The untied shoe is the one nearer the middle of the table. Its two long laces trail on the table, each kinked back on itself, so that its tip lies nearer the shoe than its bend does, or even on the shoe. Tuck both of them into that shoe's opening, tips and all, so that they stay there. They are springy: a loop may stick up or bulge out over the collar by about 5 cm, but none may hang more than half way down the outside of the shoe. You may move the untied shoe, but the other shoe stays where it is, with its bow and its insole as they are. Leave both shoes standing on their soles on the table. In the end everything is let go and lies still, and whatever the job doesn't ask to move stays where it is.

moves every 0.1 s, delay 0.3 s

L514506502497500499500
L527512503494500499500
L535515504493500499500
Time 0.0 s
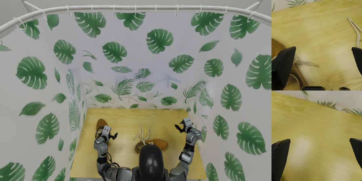C551 R588731354469560573593506535082e582721288 L453732339536559573591497458082e447727275

L536517503492499500500
L539517503491500499500
L546514501490502497500e495488509
L548513501490502495494
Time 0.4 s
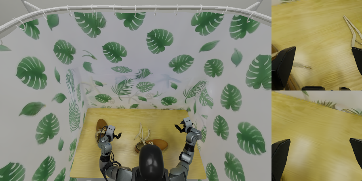C551 R588731354469560573593506535082e582721288 L461737340535563570591494459082e449728278

L547515501491502495494
L542516501491501496500
L539518502491501498500
L539517503491501498500e507498513
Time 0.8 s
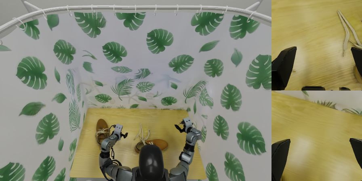C551 R588731354469560573593506535082e582721288 L474743342535569563591490461078e449726281

L538517505492501498500e505496512
L535519506490496501500
L535521507488492504500
L531522507486489507495
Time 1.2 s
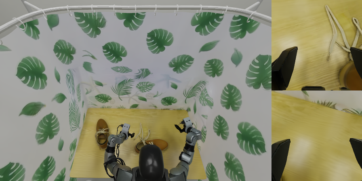C551 R588731354469560573593506535082e582721288 L488749342536575555591484462077e455729288

L526523507485487510495
L521522507486488510495
L517519507488489509500
L512515507490491508500
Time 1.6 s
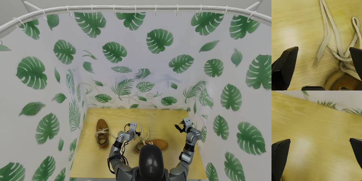C551 R588731354469560573593506535082e582721288 L499757345526584548595486474074e463729294

L507508505495494506500
L505506505496495505500e521500505
L506504506497496504500e522500505
L507502507498496504500
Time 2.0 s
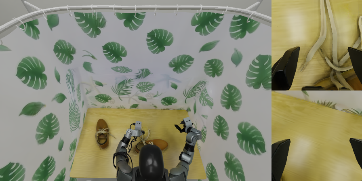C551 R588731354469560573593506535082e582721288 L506763346512592537599492487070e473728300

L502501508499496505500
L506500507499497503500
L507501506498497503500
L508501505498497503500
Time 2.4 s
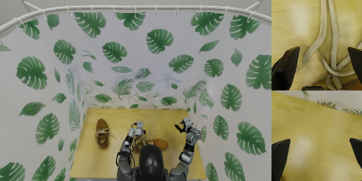C551 R588731354469560573593506535082e582721288 L507767347505595532600497493070e480728301

L506500505499498503500
L504498504e510498502
L503496504e508500500
L503494504
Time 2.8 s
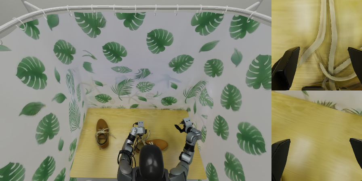C551 R588731354469560573593506535082e582721288 L509768348500596528600500498070e483726303

L500495504
L503495503
L503496503
L502497502
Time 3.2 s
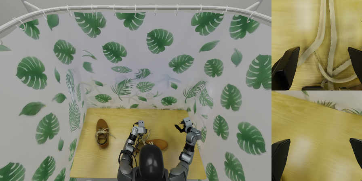C551 R588731354469560573593506535082e582721288 L509769348499596527600502498070e485726303

L501498501
L501498500
hold
hold
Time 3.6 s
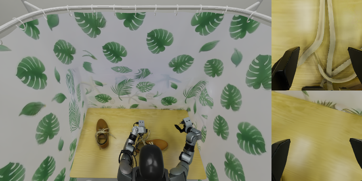C551 R588731354469560573593506535082e582721288 L510768348499596528600502498070e485726303

hold
hold
L500503500
L500506500
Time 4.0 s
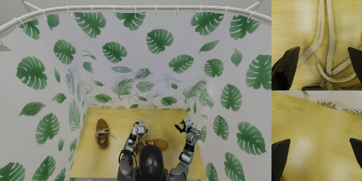C551 R588731354469560573593506535082e582721288 L510768349499596529600502498070e486726303

L499507500
L497509499
L497511498
L496510498
L496510498
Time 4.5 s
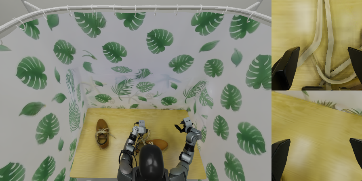C551 R588731354469560573593506535082e582721288 L510768349500596530600501497070e486726303

L496510498
L496509498
L496510499
L496511499
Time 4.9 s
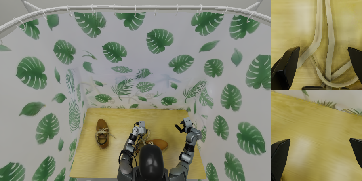C551 R588731354469560573593506535082e582721288 L510771349500596529600501497070e485727303

L495510498
L495510498
L495511498
L496509499
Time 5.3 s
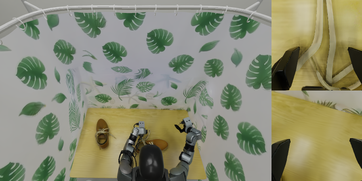C551 R588731354469560573593506535082e582721288 L510773349500596529600501497070e485727303

L495510498
L496511498
L500500500500500500500
L500500500
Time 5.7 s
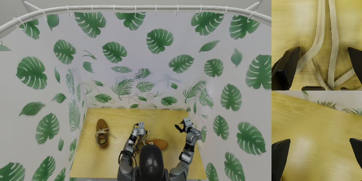C551 R588731354469560573593506535082e582721288 L510775349500596529600501497070e485727302

hold
hold
L500501499500500500460
L500501499500500500460
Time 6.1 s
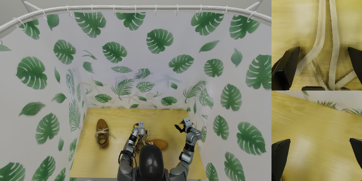C551 R588731354469560573593506535082e582721288 L510775349500595530600501497070e485727303

L501501499500500499460
L500501499500500500464
L500501499500500500477
L500501499500500500494
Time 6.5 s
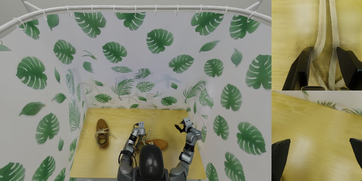C551 R588731354469560573593506535082e582721288 L510775349500595530600501497030e485727303

L500501499500500500495
L500501500500500500495
hold
hold
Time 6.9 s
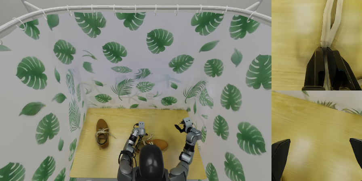C551 R588731354469560573593506535082e582721288 L510775349500595530600501497007e485727302

hold
hold
hold
hold
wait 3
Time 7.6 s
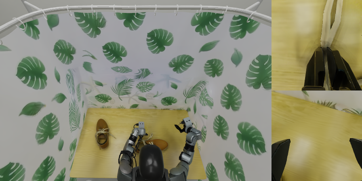C551 R588731354469560573593506535082e582721288 L510775349500595531600501497007e485727302

hold
hold
hold
hold
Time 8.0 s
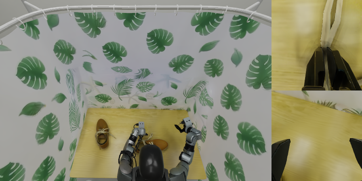C551 R588731354469560573593506535082e582721288 L510775349500595531600501497007e485727302

hold
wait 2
L496491498502506496495
L492482496505512491495
L491473495507517488495
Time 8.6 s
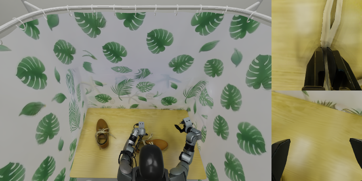C551 R588731354469560573593506535082e582721288 L510775349500595531600501497007e484728302

L495468496508519486495
L497468495508519486495
L495470493508519486495
L495472490504519489495
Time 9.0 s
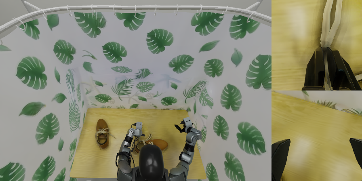C551 R588731354469560573593506535082e582721288 L506771348512593534598493484006e477729300

L494474488500519493495
L495477486495520497495
L493479484492520499495e483466511
L491483481490520502495e482459510
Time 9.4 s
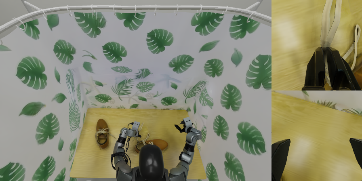C551 R588731354469560573593506535082e582721288 L503762345533588533590481461006e467726300

L490487478489520503495
L493489477488520503495
L488489479489519505495
L487488480490519505495
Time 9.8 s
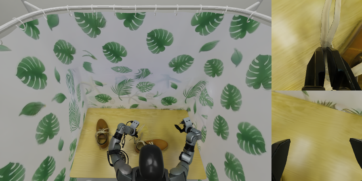C551 R588731354469560573593506535082e582721288 L501753340541590516578475442006e462714303

L486488481491519505495
L487488483491519505495
L488488482491519505495
L490490484494519506495
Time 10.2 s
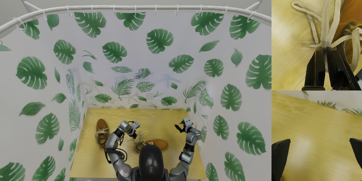C551 R588731354469560573593506535082e582721288 L498748332539592494562468428006e460701305

L491492486497519506495
L494494490501520507495
L496494493503520508495e506482499
L498495494505520508495e507483500
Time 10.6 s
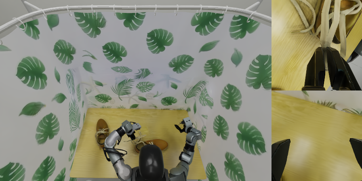C551 R588731354469560573593506535082e582721288 L495743326530592475545463419006e461692305

L499495493504520508495
L500496492503519507495
L500496495505517506495
L500496497505514505495
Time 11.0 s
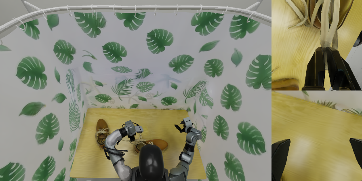C551 R588731354469560573593506535082e582721288 L494741322515595471526468409006e463686305

L501496498505514504495
L502495499505514505495
L502495499505514505495
L501496502504509503495
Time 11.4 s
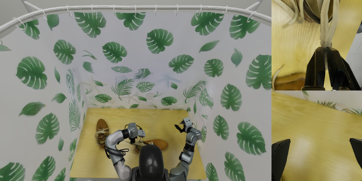C551 R588731354469560573593506535082e582721288 L494740318502596471509471405006e465683305

L501497504503503501495
L501498506503500499495
L502497506503500499495
L502497506503500499495
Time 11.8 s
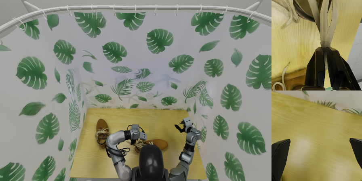C551 R588731354469560573593506535082e582721288 L494739316493596473497473404006e466681305

L502497506503500499495
L502498505503500499495
L502498504
L501499503
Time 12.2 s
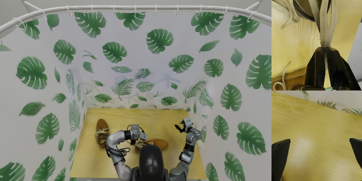C551 R588731354469560573593506535082e582721288 L494739316493596473497473404006e466681305

hold
hold
hold
hold
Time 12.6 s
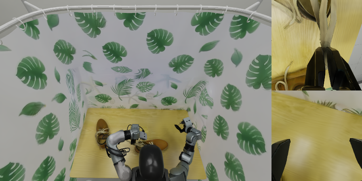C551 R588731354469560573593506535082e582721288 L495739317494597475497475403006e467681305

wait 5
L501497498500498508495
L502494496500495515495
L501494494499493521495
L498495493498491522495
L500500493498491519495
L501504493499490516495e533497501
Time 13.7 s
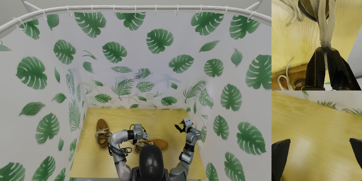C551 R588731354469560573593506535082e582721288 L496737317484596477500477403006e473679307

L506517495499491506495e519510505
L510528495499491497495
L517531498500493490495
L525525500503495488495
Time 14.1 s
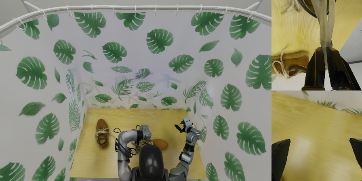C551 R588731354469560573593506535082e582721288 L498737316466591477511479403006e484679308

L527522502505497486495
L526524500506497485495
L522525500506498484495
L519523500506499485495
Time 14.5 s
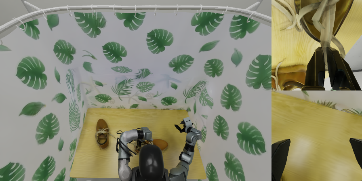C551 R588731354469560573593506535082e582721288 L503748316477595477516480403006e485688311

L514516500505501489495
L515518499505503489495
L511517498504502490495e489504499
L508513497503501491495e489499498
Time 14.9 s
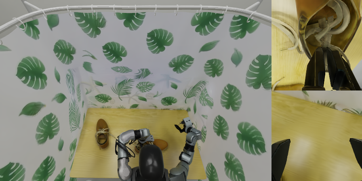C551 R588731354469560573593506535082e582721288 L509756317494598484518485403006e481696312

L506513495501501493495
L504510493500501495495
L503508494500501495495
L505508494500502493495e490501498
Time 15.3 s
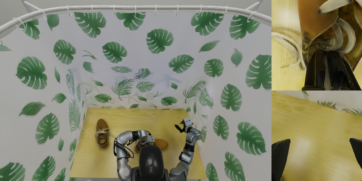C551 R588731354469560573593506535082e582721288 L513761319505599491514490402006e478699312

L507508495501502491495e488503497
L507509495502502490495
L507509495501502491495
L505507495500502495514
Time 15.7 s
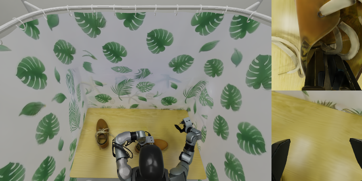C551 R588731354469560573593506535082e582721288 L514763319512599493514492401006e475700311

L505503495500502497510
L504502496500501498506
L501502497
L501502496
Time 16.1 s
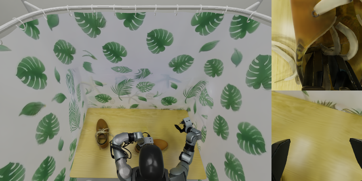C551 R588731354469560573593506535082e582721288 L515765318520598494512492401012e471701310

L501502496
L501501497
L500501497
L500501497
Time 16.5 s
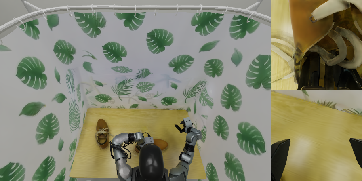C551 R588731354469560573593506535082e582721288 L516766318521598495512493401015e471702310

L501500498
L500500499
hold
hold
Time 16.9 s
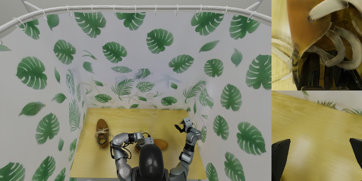C551 R588731354469560573593506535082e582721288 L516766318521598495511492401015e471702310

hold
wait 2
L498483500498501502500
L496465500495501504500
L494456503492499504500
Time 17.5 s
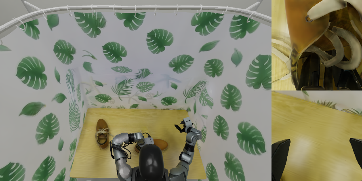C551 R588731354469560573593506535082e582721288 L516766317521598494511492401015e471701310

L493459506490497504500
L493470511490491500506
L493480516491485497506
L493487518490481495508
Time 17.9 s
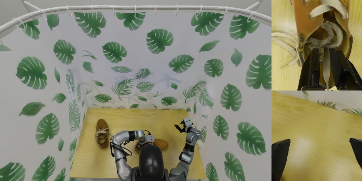C551 R588731354469560573593506535082e582721288 L515755318517598488510486401015e472694310

L494487522490480495505
L495490523490480495508
L496492524491481495506
L499497522493481496508
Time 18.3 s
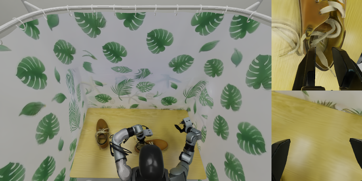C551 R588731354469560573593506535082e582721288 L513747322524594478525472408023e473690310

L499501521495480498505
L501506518498478501508
L504509516500477504506
L508511513501477504508
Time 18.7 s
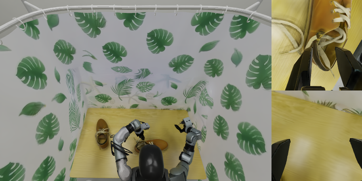C551 R588731354469560573593506535082e582721288 L512746329534590474544460419033e475690311

L509514511501478504506
L511515510501478504508
L513514510502478504506
L512513510502479503508
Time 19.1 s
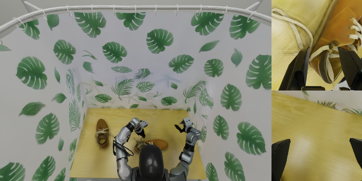C551 R588731354469560573593506535082e582721288 L513751334535593484566464433043e478696311

L510507509502482501506
L507501512503485501500
L504498509502491500500
L503499507502493500505
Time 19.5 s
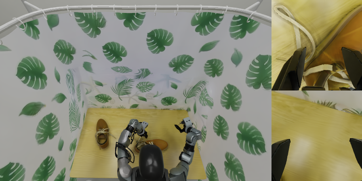C551 R588731354469560573593506535082e582721288 L516759336530595494583471452052e480707311

L502503505502493502505
L504505504501493502500
L506502505502493501500
L504504506502493502500
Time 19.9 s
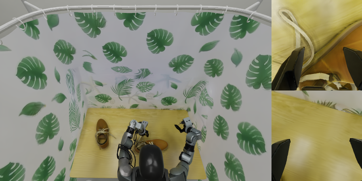C551 R588731354469560573593506535082e582721288 L518761338529596500589473462057e483713310

L504504505502494501500
L503501504502497501500
L501500502e505504498
hold
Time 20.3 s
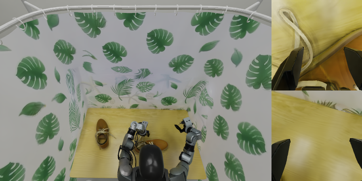C551 R588731354469560573593506535082e582721288 L519763339527596503592475470058e485716309

hold
L498499501
hold
hold
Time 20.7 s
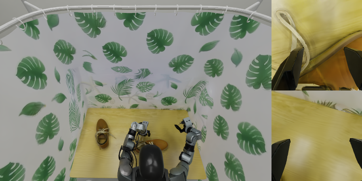C551 R588731354469560573593506535082e582721288 L520763340527596504593475472058e486717308

hold
hold
hold
hold
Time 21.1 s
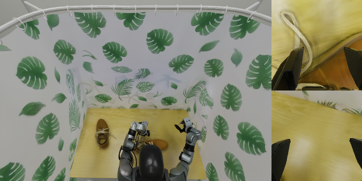C551 R588731354469560573593506535082e582721288 L520763340526596505593476472058e486718308

L488505496500498505500
L477509492500497510500
L483505494500497507500
L487505498501497506500
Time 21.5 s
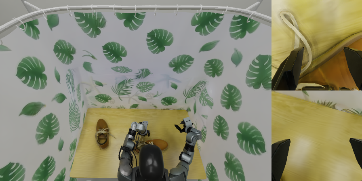C551 R588731354469560573593506535082e582721288 L519763340524597505593478471058e486718308

L484510500501496509500
L488511498501497508500
L492512500501497508500
L495513500501497507500
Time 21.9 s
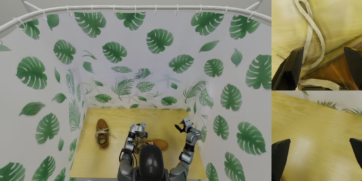C551 R588731354469560573593506535082e582721288 L513766337515599505596487475058e486724305

L495513501501497507500
L496509500501498505500
L497508501501499504500
L498508500500499504500
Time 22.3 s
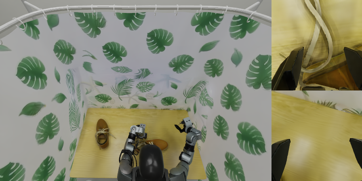C551 R588731354469560573593506535082e582721288 L511770337508599506597493478058e486725304

L497510500500498505500
L497510500500498505500
L496508501501498505500
L496506501501499504471
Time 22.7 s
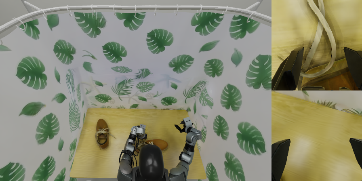C551 R588731354469560573593506535082e582721288 L511773337505600506598497480058e486726303

L497503501501500503471
L498502500500500502483
L498502500
L498501500
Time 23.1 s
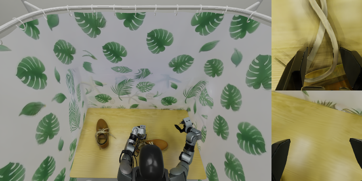C551 R588731354469560573593506535082e582721288 L510775337501600507598500481039e487726303

L498501501
L498500501
L499500501501500501471
L500500501501500500471
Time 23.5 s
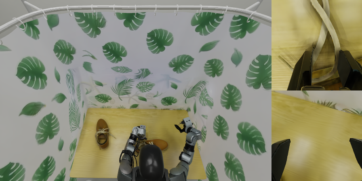C551 R588731354469560573593506535082e582721288 L510775337501600507598500481029e487726303

L500500501500500500486
hold
hold
hold
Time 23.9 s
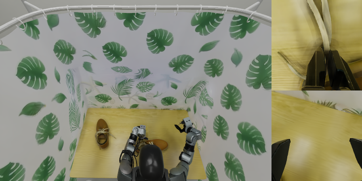C551 R588731354469560573593506535082e582721288 L510775337500600507598501481005e487726303

hold
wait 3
L498492501500506495496
L496484501500512489496
L498478502500517484496
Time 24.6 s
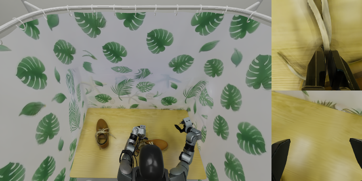C551 R588731354469560573593506535082e582721288 L510776337500600507598501481005e487726304

L502476502500518482496
L501477500499518483496
L498479498499518485496
L499481495499519485496
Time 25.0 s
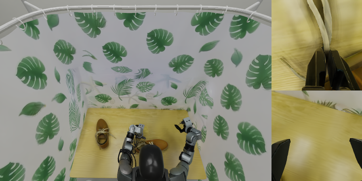C551 R588731354469560573593506535082e582721288 L508771338512599506594490469005e482723305

L499482494498519486496
L496481493496519493496
L493479492495519500496
L490480487493519505496
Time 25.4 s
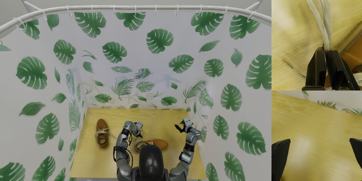C551 R588731354469560573593506535082e582721288 L507763338533594499582471451005e474713308

L487481484492519508496
L487482483491519509496e509465503
L487482483491519509496e510467501
L486483482491518509496
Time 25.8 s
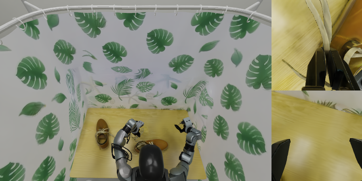C551 R588731354469560573593506535082e582721288 L505754336532594486568467435005e473702311

L488483479490518509496
L490484481494519510496
L492486482496519510496
L494489483499519511496
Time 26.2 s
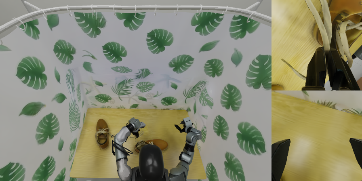C551 R588731354469560573593506535082e582721288 L501746330517594470554466423005e476690311

L496490484501519512496
L498492484502517511496
L498494486502515509496e511483495
L499495489502512507496e511484494
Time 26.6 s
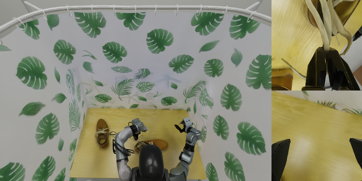C551 R588731354469560573593506535082e582721288 L498741323496593465539469413005e479683310

L502497491500506503496
L501499492499504503496
L502497494500505503496
L502496493501507503496
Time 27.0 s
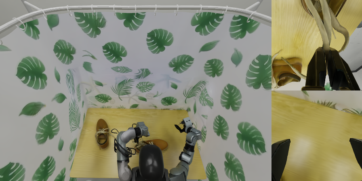C551 R588731354469560573593506535082e582721288 L497739319479593470525475406005e482678308

L502496493501507503496
L503496492501507503496e510488494
L504497495501505502496e511488494
L502499496
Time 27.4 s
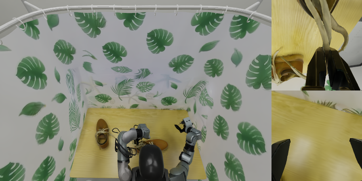C551 R588731354469560573593506535082e582721288 L496738316472592472519477405005e484676307

L502501499
L503500500
L503500501
L503499501
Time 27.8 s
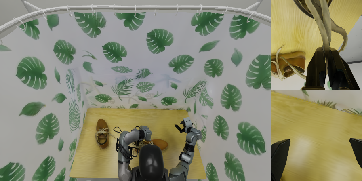C551 R588731354469560573593506535082e582721288 L497737314467591474514478403005e487673306

L503499501
L502499501
hold
hold
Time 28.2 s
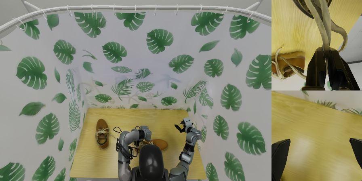C551 R588731354469560573593506535082e582721288 L497737314467591474515478404005e487673306

hold
hold
hold
L505505502500499508497
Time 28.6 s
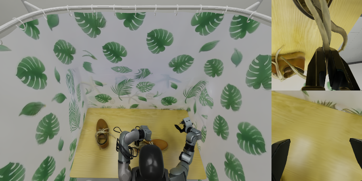C551 R588731354469560573593506535082e582721288 L497737314468591474515478404005e488674306

L509509504500498516497
L509513506501497521497
L506512509503495522497
L506517509503495516497
L507521511503496509497
L507524510503497500497e514524498
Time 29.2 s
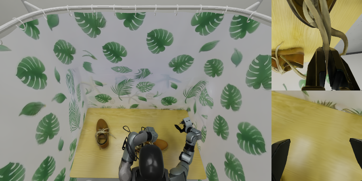C551 R588731354469560573593506535082e582721288 L502740314452584473518479404005e500679305

L509526509504500496497e507520500
L510528504503499489497
L510529503503500485497
L508518501502500488497
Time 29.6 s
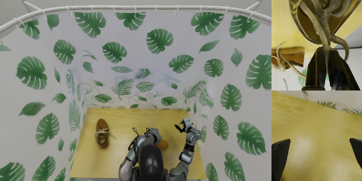C551 R588731354469560573593506535082e582721288 L506748316446580474522483404005e510688303

L509514499503499487497
L509515499505498484497
L511515497505496480497
L514513496505497481497e471500509
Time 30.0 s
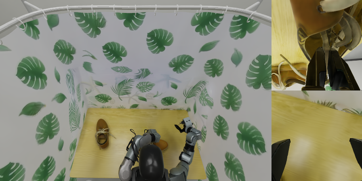C551 R588731354469560573593506535082e582721288 L509757318459588477519484403005e505692307

L511508496503499487497e483497504
L511508495502499487497
L509508496503498486497
L510507496503497485497
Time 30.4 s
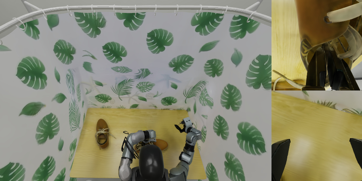C551 R588731354469560573593506535082e582721288 L512761318479596482522486403004e495693311

L512506495503498486497
L513506495503498486497
L514506495503498484497
L512504495501499488514e483514500
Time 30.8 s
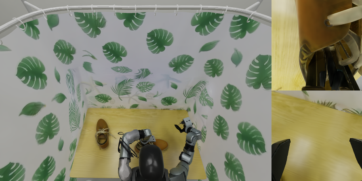C551 R588731354469560573593506535082e582721288 L513764318495599486523487404004e487693312

L511501495500501493511e492511500
L508499498501502497507
L504499500
L504500499
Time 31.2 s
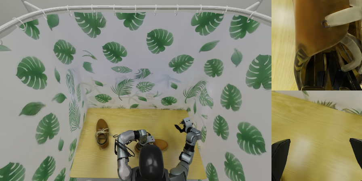C551 R588731354469560573593506535082e582721288 L515766317509599488526486404011e480696312

L504500499
L503500499
L502500499
hold
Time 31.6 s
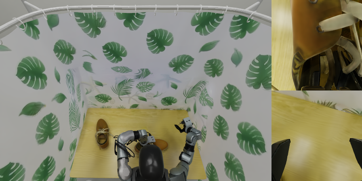C551 R588731354469560573593506535082e582721288 L516766317509599489525487404014e480697312

hold
hold
hold
hold
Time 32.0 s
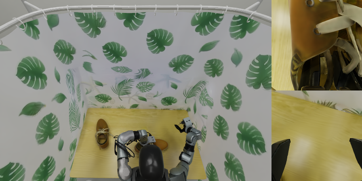C551 R588731354469560573593506535082e582721288 L517766317510599489524486404014e481697312

L491499498498502507500
L482497497495504514500
L474496496493505520500
L470497497494504522500
L476498499496502516500
L483499501499500509486
L489499502500499504486
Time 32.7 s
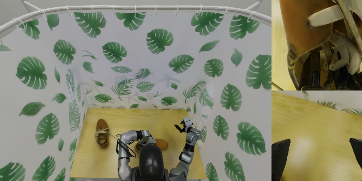C551 R588731354469560573593506535082e582721288 L513765315496598483520484403014e485696312

L493499502500500503493
L494499502500500503493
L494499501500499503494
L494499501500499503494
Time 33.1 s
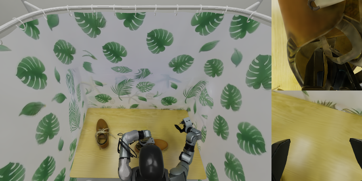C551 R588731354469560573593506535082e582721288 L510764315488598481520484403008e487695312

L495498501
L502500502502498497494
L509502502503497492494
L514502500503496488494
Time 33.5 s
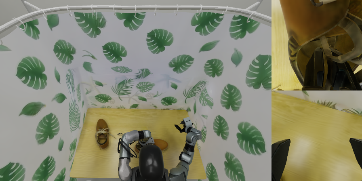C551 R588731354469560573593506535082e582721288 L509764316487597482520484403008e487695312

L512502499502498491494
L513501499501499491494
L514502500501499491494
L514502500502498490494
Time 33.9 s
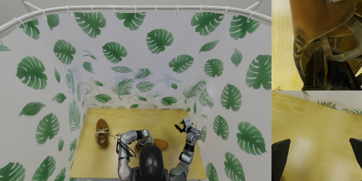C551 R588731354469560573593506535082e582721288 L510765317493599485522487403007e484695312

L515502499502497490494
L516501498501498490495
L515501498500499492495
L512501498500499494514
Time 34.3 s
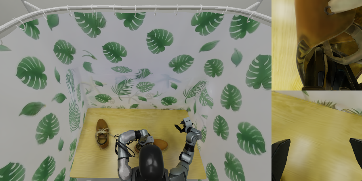C551 R588731354469560573593506535082e582721288 L512765318500599488523488403006e482696312

L509500498500500496509e498508500
L507500497499500497500e498507500
L505499500
L504499501
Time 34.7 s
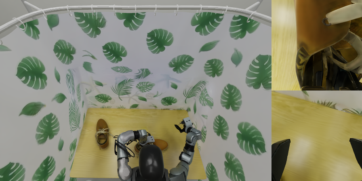C551 R588731354469560573593506535082e582721288 L514766318507599489524487404012e480697312

L504499500
L503499500
hold
hold
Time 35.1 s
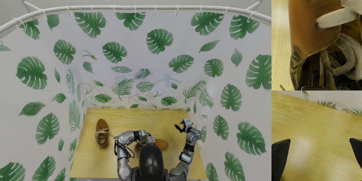C551 R588731354469560573593506535082e582721288 L515766317508599488524486404015e480699312

hold
hold
hold
hold
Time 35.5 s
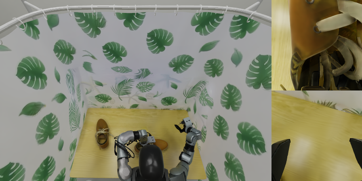C551 R588731354469560573593506535082e582721288 L516766317509599488524486404015e480699312

L498488500500501499500
L496475501500501497500
L495465499499502496505
L495464496498502496505
L495467493498505492506
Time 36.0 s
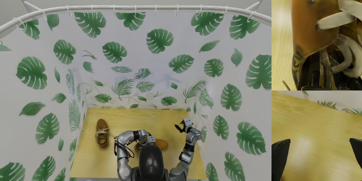C551 R588731354469560573593506535082e582721288 L515764318509599489523487404015e479697312

L494470492499507487500
L494472494502508484506
L495472495504509482500
L495472494504510482506
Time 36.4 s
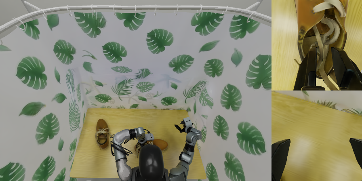C551 R588731354469560573593506535082e582721288 L513752317517598487520484403021e472690310

L495472494504510482500
L498482495502508489500
L501492497501504495500
L502499498
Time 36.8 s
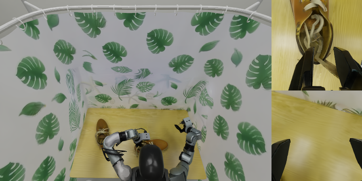C551 R588731354469560573593506535082e582721288 L510742315537592487508483402028e459688303

hold
hold
hold
L499503499501499492500
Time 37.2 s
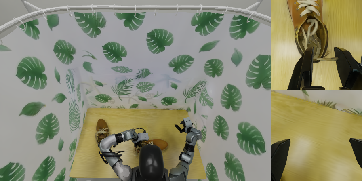C551 R588731354469560573593506535082e582721288 L510739314542590486502484401029e455687300

L499505499503499484500
L500505500505499478500
L503503501506500477500
L503503501507500477500
L502503501507500477500
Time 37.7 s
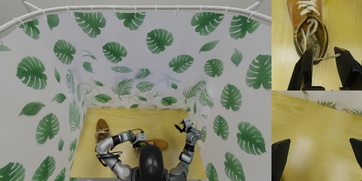C551 R588731354469560573593506535082e582721288 L509741314553584488503484401029e450690296

L501504500507500477500
L500504500506500477500
L499504501506499478500
L498504501505499480500
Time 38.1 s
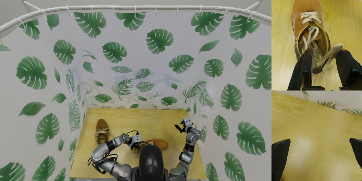C551 R588731354469560573593506535082e582721288 L509743314575566493501488401029e443695287

L497503501504499485500
L498503500504500485500
L497504499504499484500
L497504499503499486500
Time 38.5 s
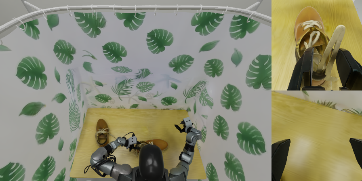C551 R588731354469560573593506535082e582721288 L509745314589545498501493400029e442700284

L497502500502499492500
L498501500
L499501498
L499502497
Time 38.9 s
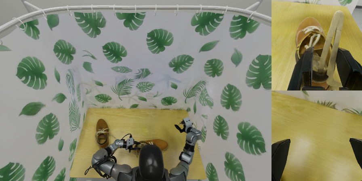C551 R588731354469560573593506535082e582721288 L509746314596529500501496400029e442705284

L499502497
L499502497
L499501498
hold
hold
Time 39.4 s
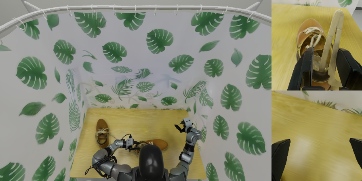C551 R588731354469560573593506535082e582721288 L508746314596528500501497400029e442706284

hold
hold
L498500500500500500471
L496500500501500501471
L497500500501500501486
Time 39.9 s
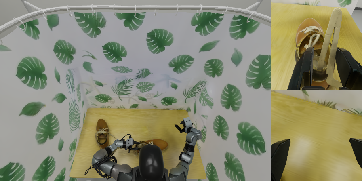C551 R588731354469560573593506535082e582721288 L508747314596528500501496400029e442706284

L498501501501500501494
L499501500500500501494
L499501500500500501494
L498500500499500509494
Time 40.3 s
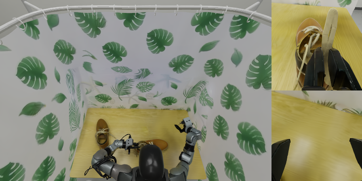C551 R588731354469560573593506535082e582721288 L508746314596528500501497400007e442705284

L498499500498501517494
L499498499497502522494
L500499498496503523494
L498499498496502523494
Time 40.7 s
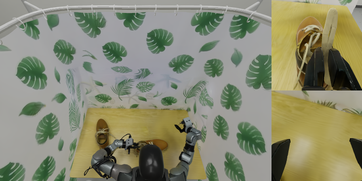C551 R588731354469560573593506535082e582721288 L507746314594533500501496400007e442704283

L497500499496502523494
L497499499496501523494
L497498500496501523494
L497498499496501524494
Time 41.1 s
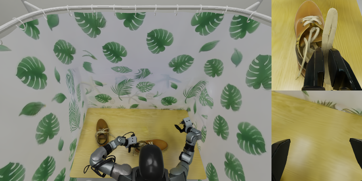C551 R588731354469560573593506535082e582721288 L507745314582557496499493400007e442696284

L496498500496501524494
L496497500496500524494
L495497501496500523494
L494497502496499523494e524494527
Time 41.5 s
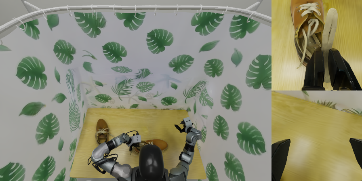C551 R588731354469560573593506535082e582721288 L506744314563577491499490401007e445693289

L494498503497499523494e528494527
L494498504498499524494
L494497505499499524494
L494499504499498524494
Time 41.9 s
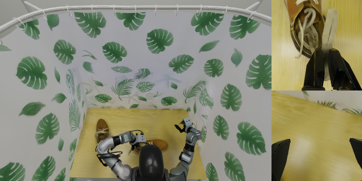C551 R588731354469560573593506535082e582721288 L506743313538591486499485401007e453690299

L494500504498498523494
L494499503498498523494e539482510
L494499504499498524494e541481506
L493500503499498524494
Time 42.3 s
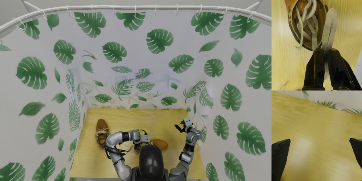C551 R588731354469560573593506535082e582721288 L505743313511598484502483401007e466686306

L494501503498498524494
L494499506500499523494
L494498509502499523494
L494498509502499523494
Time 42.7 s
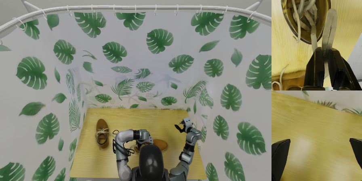C551 R588731354469560573593506535082e582721288 L504743312483596480505481402007e481682309

L495498509502499523494e548496485
L496497510503499515494e531496488
L496497509503498506494
L497498506502498501494
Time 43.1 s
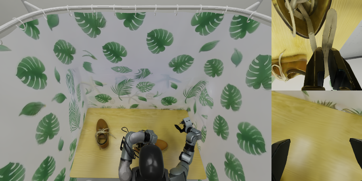C551 R588731354469560573593506535082e582721288 L503743312456587478509480402007e496680307

L499498505503499501494
L499497505503499501494
L499497505503499501494
L499498504
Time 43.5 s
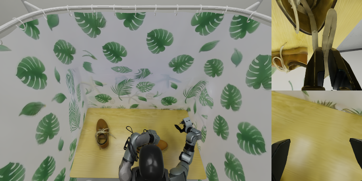C551 R588731354469560573593506535082e582721288 L502743313449583478511481402007e502680305

L500499503
L500499502
L500499502
hold
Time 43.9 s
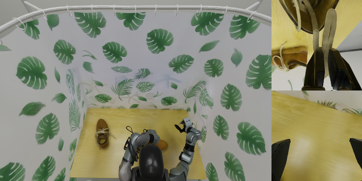C551 R588731354469560573593506535082e582721288 L502743313449583479512482402007e502680305

hold
hold
L506510502501501500494
L511521503501502500494
L513528503500501498494
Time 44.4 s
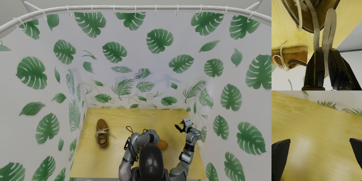C551 R588731354469560573593506535082e582721288 L502742314448583479512483402007e503680305

L513528505501500496494
L513527505501498490494
L514527504501497486494e492512507
L510517501500497488494e493503504
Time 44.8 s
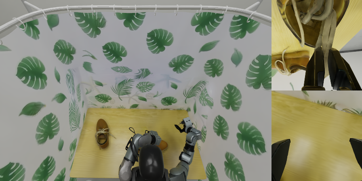C551 R588731354469560573593506535082e582721288 L505749314448583481510484402007e505685305

L512515497500497486494
L511515499502496485494
L511512496501497487494
L514510495500499487494
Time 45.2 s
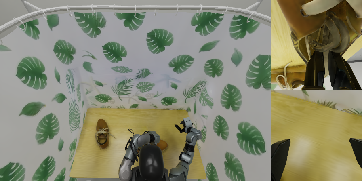C551 R588731354469560573593506535082e582721288 L508757317460590483510486402007e503690307

L513510495500499487494
L512510495501498487494
L512507495500499489494
L513506494500499489494e490500502
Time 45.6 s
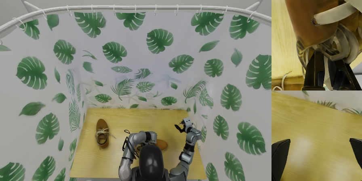C551 R588731354469560573593506535082e582721288 L510761318473595485513488402007e498691310

L513506495500499488494e488502502
L514507494501499487494
L515507495501499487494
L513504495500500491514
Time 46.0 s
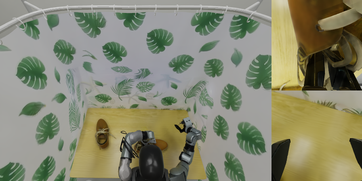C551 R588731354469560573593506535082e582721288 L511763318483598488514490401007e493692311

L511502495499500494508
L509500496499500496500
L508500497499500497500
L507500497499500497500
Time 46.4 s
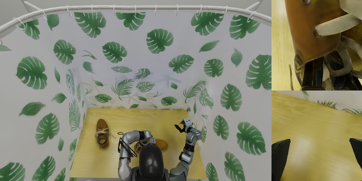C551 R588731354469560573593506535082e582721288 L513766318493599489514490402012e488693312

L507499497499500497500
L506499497499500497500
L504499497
L502500497
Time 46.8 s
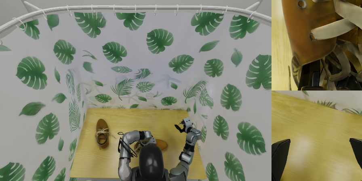C551 R588731354469560573593506535082e582721288 L514766318494599489514490401015e488694312

hold
hold
hold
hold
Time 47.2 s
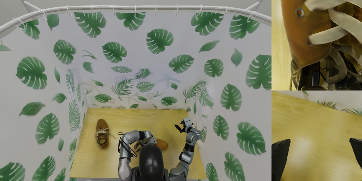C551 R588731354469560573593506535082e582721288 L515766317496599489514489402015e488694312

L499485500498500498500
L498471500497500497500
L494461498496499495507
L491459496496498494507
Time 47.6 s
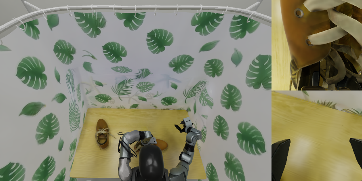C551 R588731354469560573593506535082e582721288 L515765317496599488514489402015e487693312

L483458490494493491512
L476457484492490488509
L477471483494491490510e455492484
L483486484497494494506e468499487
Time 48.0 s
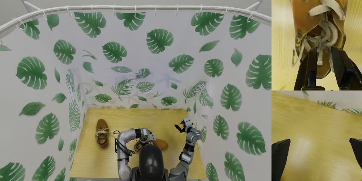C551 R588731354469560573593506535082e582721288 L513752317505599484517483403022e480685310

L488495488499496497500
L488497492500496498500
L490498493500497498500
L492499494
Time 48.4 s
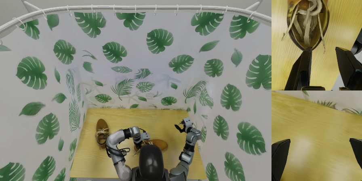C551 R588731354469560573593506535082e582721288 L505742312519596479525475407033e466681305

L493499495500498498500
L493499495500497498500
L492499495500497498500
L495500496
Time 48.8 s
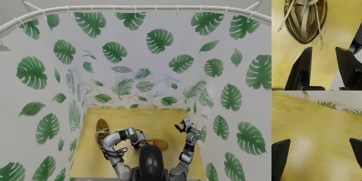C551 R588731354469560573593506535082e582721288 L502741310522595480528474408033e460681302

L497501498
hold
hold
hold
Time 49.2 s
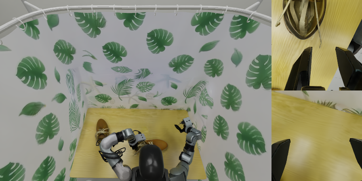C551 R588731354469560573593506535082e582721288 L500741309525595481530474408033e457681299

L496509497503498495500
L493517494506497489500
L493521492509497485496
L495521494512499485500
L499521495512500486500
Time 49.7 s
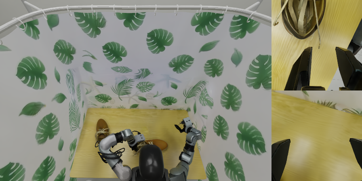C551 R588731354469560573593506535082e582721288 L499743308530594482532472409033e454683297

L502522495510501487500
L503514497507502492500
L504512499505502495500
L505513498503501496500
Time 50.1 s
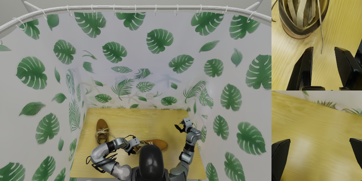C551 R588731354469560573593506535082e582721288 L497751305547588494532476408030e444689287

L504515497502501497500
L502509499
L502508499502501499500
L501509498501500499500
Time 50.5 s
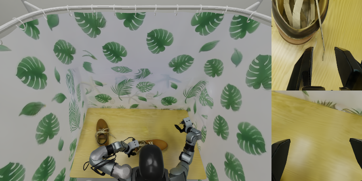C551 R588731354469560573593506535082e582721288 L498755305554584498530478407030e442691284

L502511498501500498500
L502510498
L503510498501501498500
L502508498
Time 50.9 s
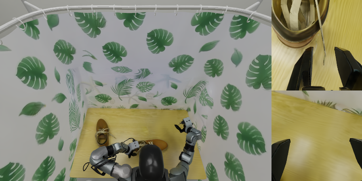C551 R588731354469560573593506535082e582721288 L500758304556583499529479406030e442693285

L500505498500500500470
L499503498500500500470
L499503497499500501485
L499503497
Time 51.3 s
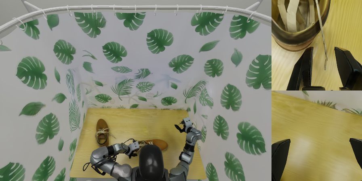C551 R588731354469560573593506535082e582721288 L501760305559581500528480406023e442694286

L498503497
L499502498
L500501498
hold
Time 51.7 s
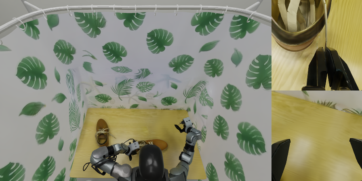C551 R588731354469560573593506535082e582721288 L501761304558581500528480406003e443695286

hold
hold
hold
hold
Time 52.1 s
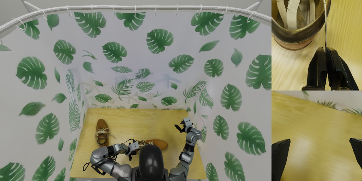C551 R588731354469560573593506535082e582721288 L500761304558582500528480406003e443695286

L501493502497502506498
L502486504493504513498
L503480506490504518498
L500481505488503520498
L500482506488502520498
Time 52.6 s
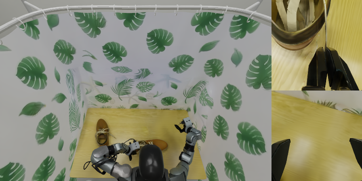C551 R588731354469560573593506535082e582721288 L501760305554584497526480406003e444694288

L501483508489501520498
L504486509491501520498
L505488511493501520498
L505491512494501521498
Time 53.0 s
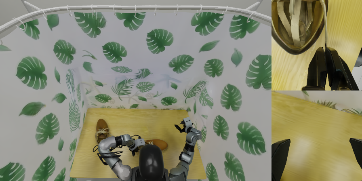C551 R588731354469560573593506535082e582721288 L502753306531594484524476406003e455689300

L506492513495501521498
L507495514496501521498
L506496516497501521498
L508504520501503516498
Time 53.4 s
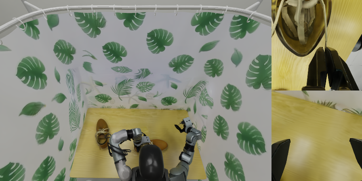C551 R588731354469560573593506535082e582721288 L505750309504597475525474407003e472685308

L511511524505506510498
L511519521509506499498
L509522517510504491498e494506502
L507515511508502489498e488501502
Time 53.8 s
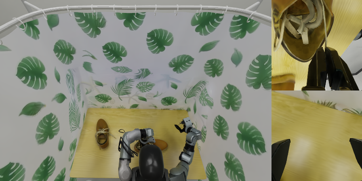C551 R588731354469560573593506535082e582721288 L509751312481594470524475406003e490686310

L508516509508503488498
L509517508508503486498
L510516508509503486498
L510512507508502488497
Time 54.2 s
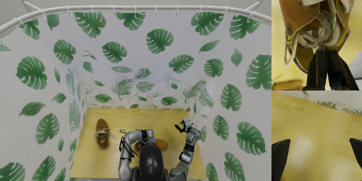C551 R588731354469560573593506535082e582721288 L510757315484596477518480404003e491688311

L508506503505501490498
L508504503504500490498
L508504503504501490498
L508504504505501489498e482511499
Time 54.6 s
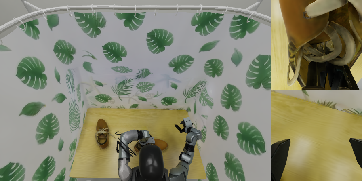C551 R588731354469560573593506535082e582721288 L512763316496599486513486402003e485691312

L507504505505501490498e483511499
L506500507505501494498
L506496507504501497498
L504496506503500498498
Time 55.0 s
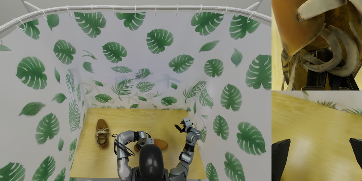C551 R588731354469560573593506535082e582721288 L513767316507599487511486402003e479694312

L503496505
L503497505
L503497505
L502497505
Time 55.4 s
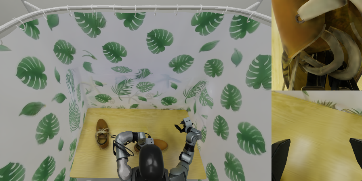C551 R588731354469560573593506535082e582721288 L513767316510599489510488401003e477696312

L502498503
L501498503
L501499502
hold
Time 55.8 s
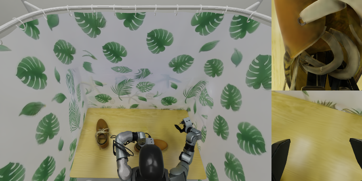C551 R588731354469560573593506535082e582721288 L514767316511599490510489401003e477696312

hold
hold
L500500501500499501514
L500500501500499501512
L499485500498501500509
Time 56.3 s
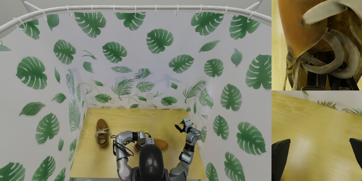C551 R588731354469560573593506535082e582721288 L514766317511599491510490401003e477695312

L498471500498503498500
L497462499497505496500
L495463498496506496500
L488466503497510493507
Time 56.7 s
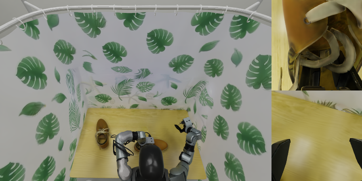C551 R588731354469560573593506535082e582721288 L514763318511599491510490401014e477693311

L482468507497514489507
L478479511498516488506
L479490509498516490500
L482497508498514492500
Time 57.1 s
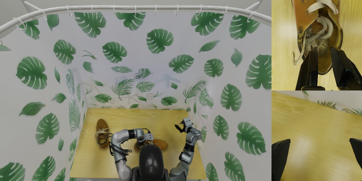C551 R588731354469560573593506535082e582721288 L512749320519597487501486401019e471685308

L484501507498511494500
L486503506498508496500
L488504505498506497500
L490505504498505498500e494511499
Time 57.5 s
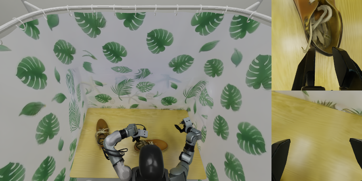C551 R588731354469560573593506535082e582721288 L505744324530593481483485403023e461684304

L491505504498504498500e495511500
L492502505499504497500
L493500505500504497500
L493502504499503497500
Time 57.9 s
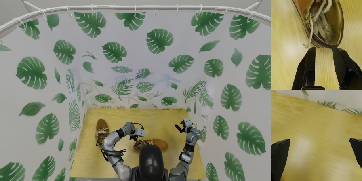C551 R588731354469560573593506535082e582721288 L502745325532592476475484405023e459686303

L496502502
L498502501
hold
L499502499
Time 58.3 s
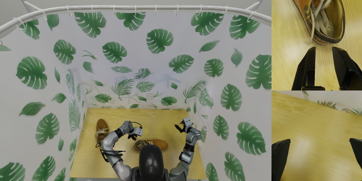C551 R588731354469560573593506535082e582721288 L500745327534590474470485406023e457688302

L499502498
L499502498
hold
hold
hold
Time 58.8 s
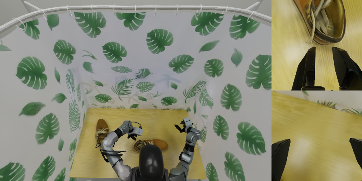C551 R588731354469560573593506535082e582721288 L499745327535590474469485406023e457689302

hold
L500505504501506497500
L499511509502512494500
L499514513504516492500
L500513514506517491500
L501513512506517490500
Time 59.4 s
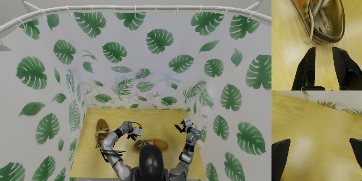C551 R588731354469560573593506535082e582721288 L499747327536589472466484407023e458690303

L502514510505516490500
L503514507503511492500
L504512505502506495500
L504510502501503496500
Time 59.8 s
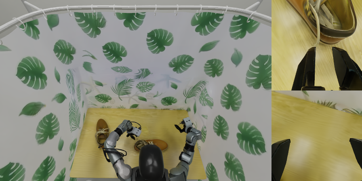C551 R588731354469560573593506535082e582721288 L500753330539586467447492416023e460697305

L502506501
L502506501
L503506500501501498500
L504507499500502498500
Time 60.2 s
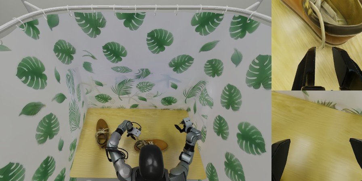C551 R588731354469560573593506535082e582721288 L501758331542584465440496420023e463703307

L504507499
L504507500500501498500
L502506499
L502503500501501498477
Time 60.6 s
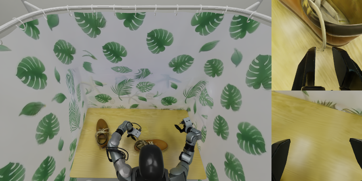C551 R588731354469560573593506535082e582721288 L502760331543583464439498421023e464705307

L501500501501501499477
L500500501500500500490
hold
hold
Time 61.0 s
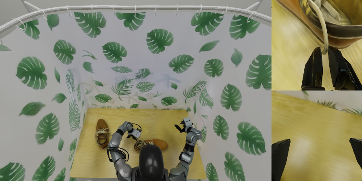C551 R588731354469560573593506535082e582721288 L502762330544582464438499422007e464707307

hold
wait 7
L501493500504499506497
L501486500507498513497
L500484496508497519497
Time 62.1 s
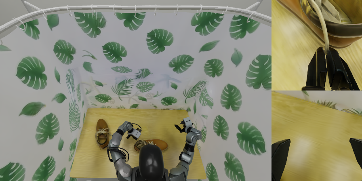C551 R588731354469560573593506535082e582721288 L502762331544582464438498422004e464706307

L500487494508496520497
L499487493508496520497
L499487494508496520497
L500487494507493520497
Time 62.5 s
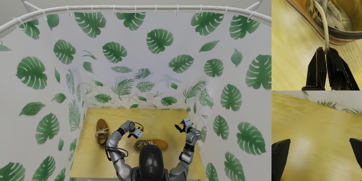C551 R588731354469560573593506535082e582721288 L503756332532591473441497419004e463697307

L502488494507491519497
L503488492506489518497
L504488491505488518497
L504488490505487518497
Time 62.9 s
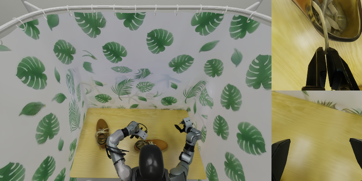C551 R588731354469560573593506535082e582721288 L504750330511598485447493416004e466688307

L504487491506487518497
L505488490505485516497
L509490488504484513497e531499503
L511496486501481509497e528507503
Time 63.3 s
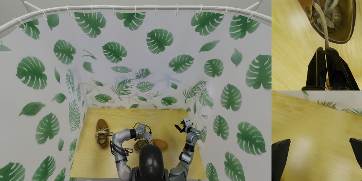C551 R588731354469560573593506535082e582721288 L506745327490599493459490409004e476682309

L514501484499479506497
L510514488498483500497
L506524493499487495497
L503530498501491492497
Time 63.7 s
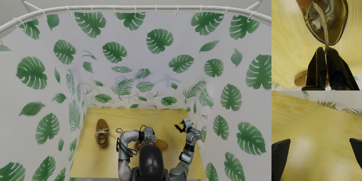C551 R588731354469560573593506535082e582721288 L509743323475597494478488403004e486682309

L503528501502494492497
L503518502502497494497e494512502
L503514502502498496497e497506501
L502515500501498497497
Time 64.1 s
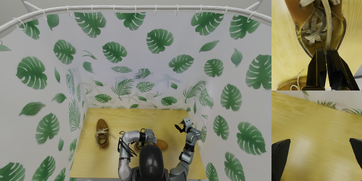C551 R588731354469560573593506535082e582721288 L511752319480597488493486401004e488690311

L501517500501497497497
L502511500500499497497
L502508500500499497497
L502508501
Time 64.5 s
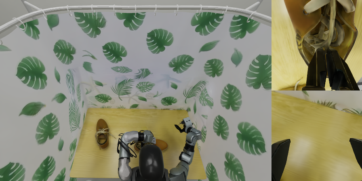C551 R588731354469560573593506535082e582721288 L511758320484598490495489401004e486695312

L502509500501498498497e500499500
L502509501e501498500
L501510497499499498497
L501510498499499498497
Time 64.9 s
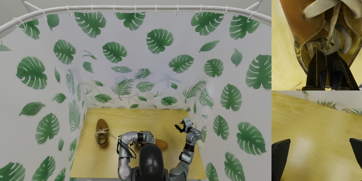C551 R588731354469560573593506535082e582721288 L511761320486599490497490401004e485698312

L501507498
L501504499
L501502499
L501502498
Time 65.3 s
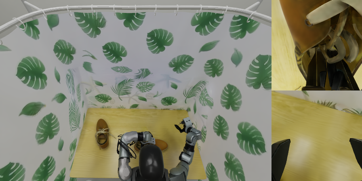C551 R588731354469560573593506535082e582721288 L511763320488599491498490400004e486698312

L501502498
L501502498
L501502499
hold
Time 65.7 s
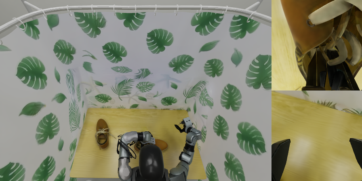C551 R588731354469560573593506535082e582721288 L511764320488599491499490400004e486698312

hold
hold
hold
hold
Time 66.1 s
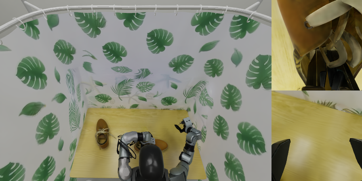C551 R588731354469560573593506535082e582721288 L511764320489599490498490401004e485698312

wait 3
L500500499501500500514
L500500499501500500511
L500486499500500497508
L501471499499500494500
L499462500499500492500
L498461498498501492500e482466494
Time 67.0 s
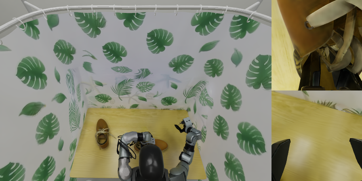C551 R588731354469560573593506535082e582721288 L511764320489599491499491400014e485698312

L496465498498501488509e473470490
L493470497497501484509
L489475498496501480513
L489474501498503479509
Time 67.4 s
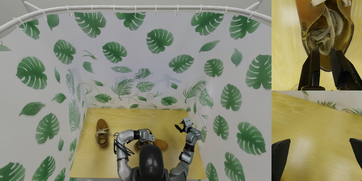C551 R588731354469560573593506535082e582721288 L510751321499600490498490400017e478689311

L487476504500503479513
L485477505501503480510
L483481505502503480516
L481484505502502480512
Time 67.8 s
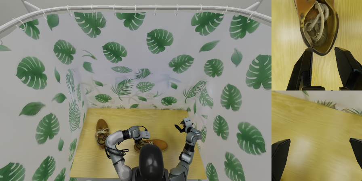C551 R588731354469560573593506535082e582721288 L506742320523596484497485401033e463684304

L482488505502502481517
L484489507503502483513
L487490507503502486507
L492492506503501491500
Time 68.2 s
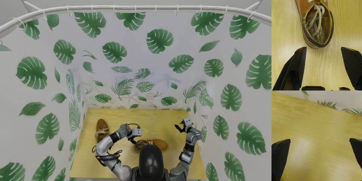C551 R588731354469560573593506535082e582721288 L499736322547587483492485401053e450686295

L494494505502500493512
L493495504502500493512
L492495504501499493506
L493494504502499493500
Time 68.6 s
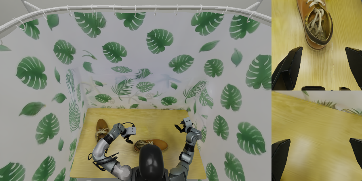C551 R588731354469560573593506535082e582721288 L495733323559579483489487401065e446688290

L494493504501499493500
L494493503501499492500
L495494503501499493500
L498496503501499496500
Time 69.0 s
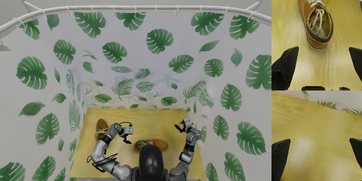C551 R588731354469560573593506535082e582721288 L492732324564575484488489401073e445689288

L500496502
L501497502
L501497501
L501497502
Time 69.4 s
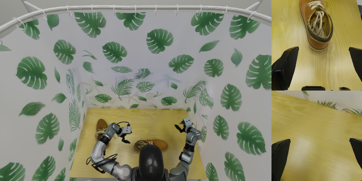C551 R588731354469560573593506535082e582721288 L490731324568571484487490401073e444689287

L501498501
hold
hold
hold
hold
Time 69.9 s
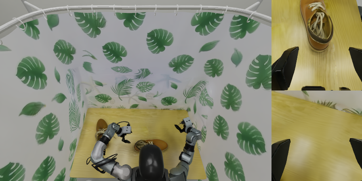C551 R588731354469560573593506535082e582721288 L491731325569571484487490401073e444689287

hold
hold
hold
hold
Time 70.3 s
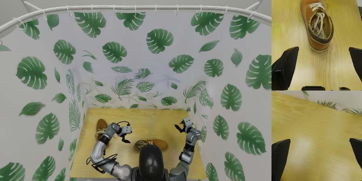C551 R588731354469560573593506535082e582721288 L491731325569570485488490401073e444689287

hold
hold
hold
hold
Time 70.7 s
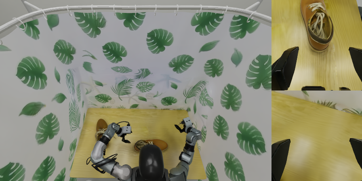C551 R588731354469560573593506535082e582721288 L491731325569570484488490401073e444689287

hold
hold
hold
hold
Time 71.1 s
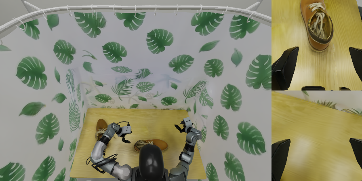C551 R588731354469560573593506535082e582721288 L491731325569570484488490401073e444689287

done
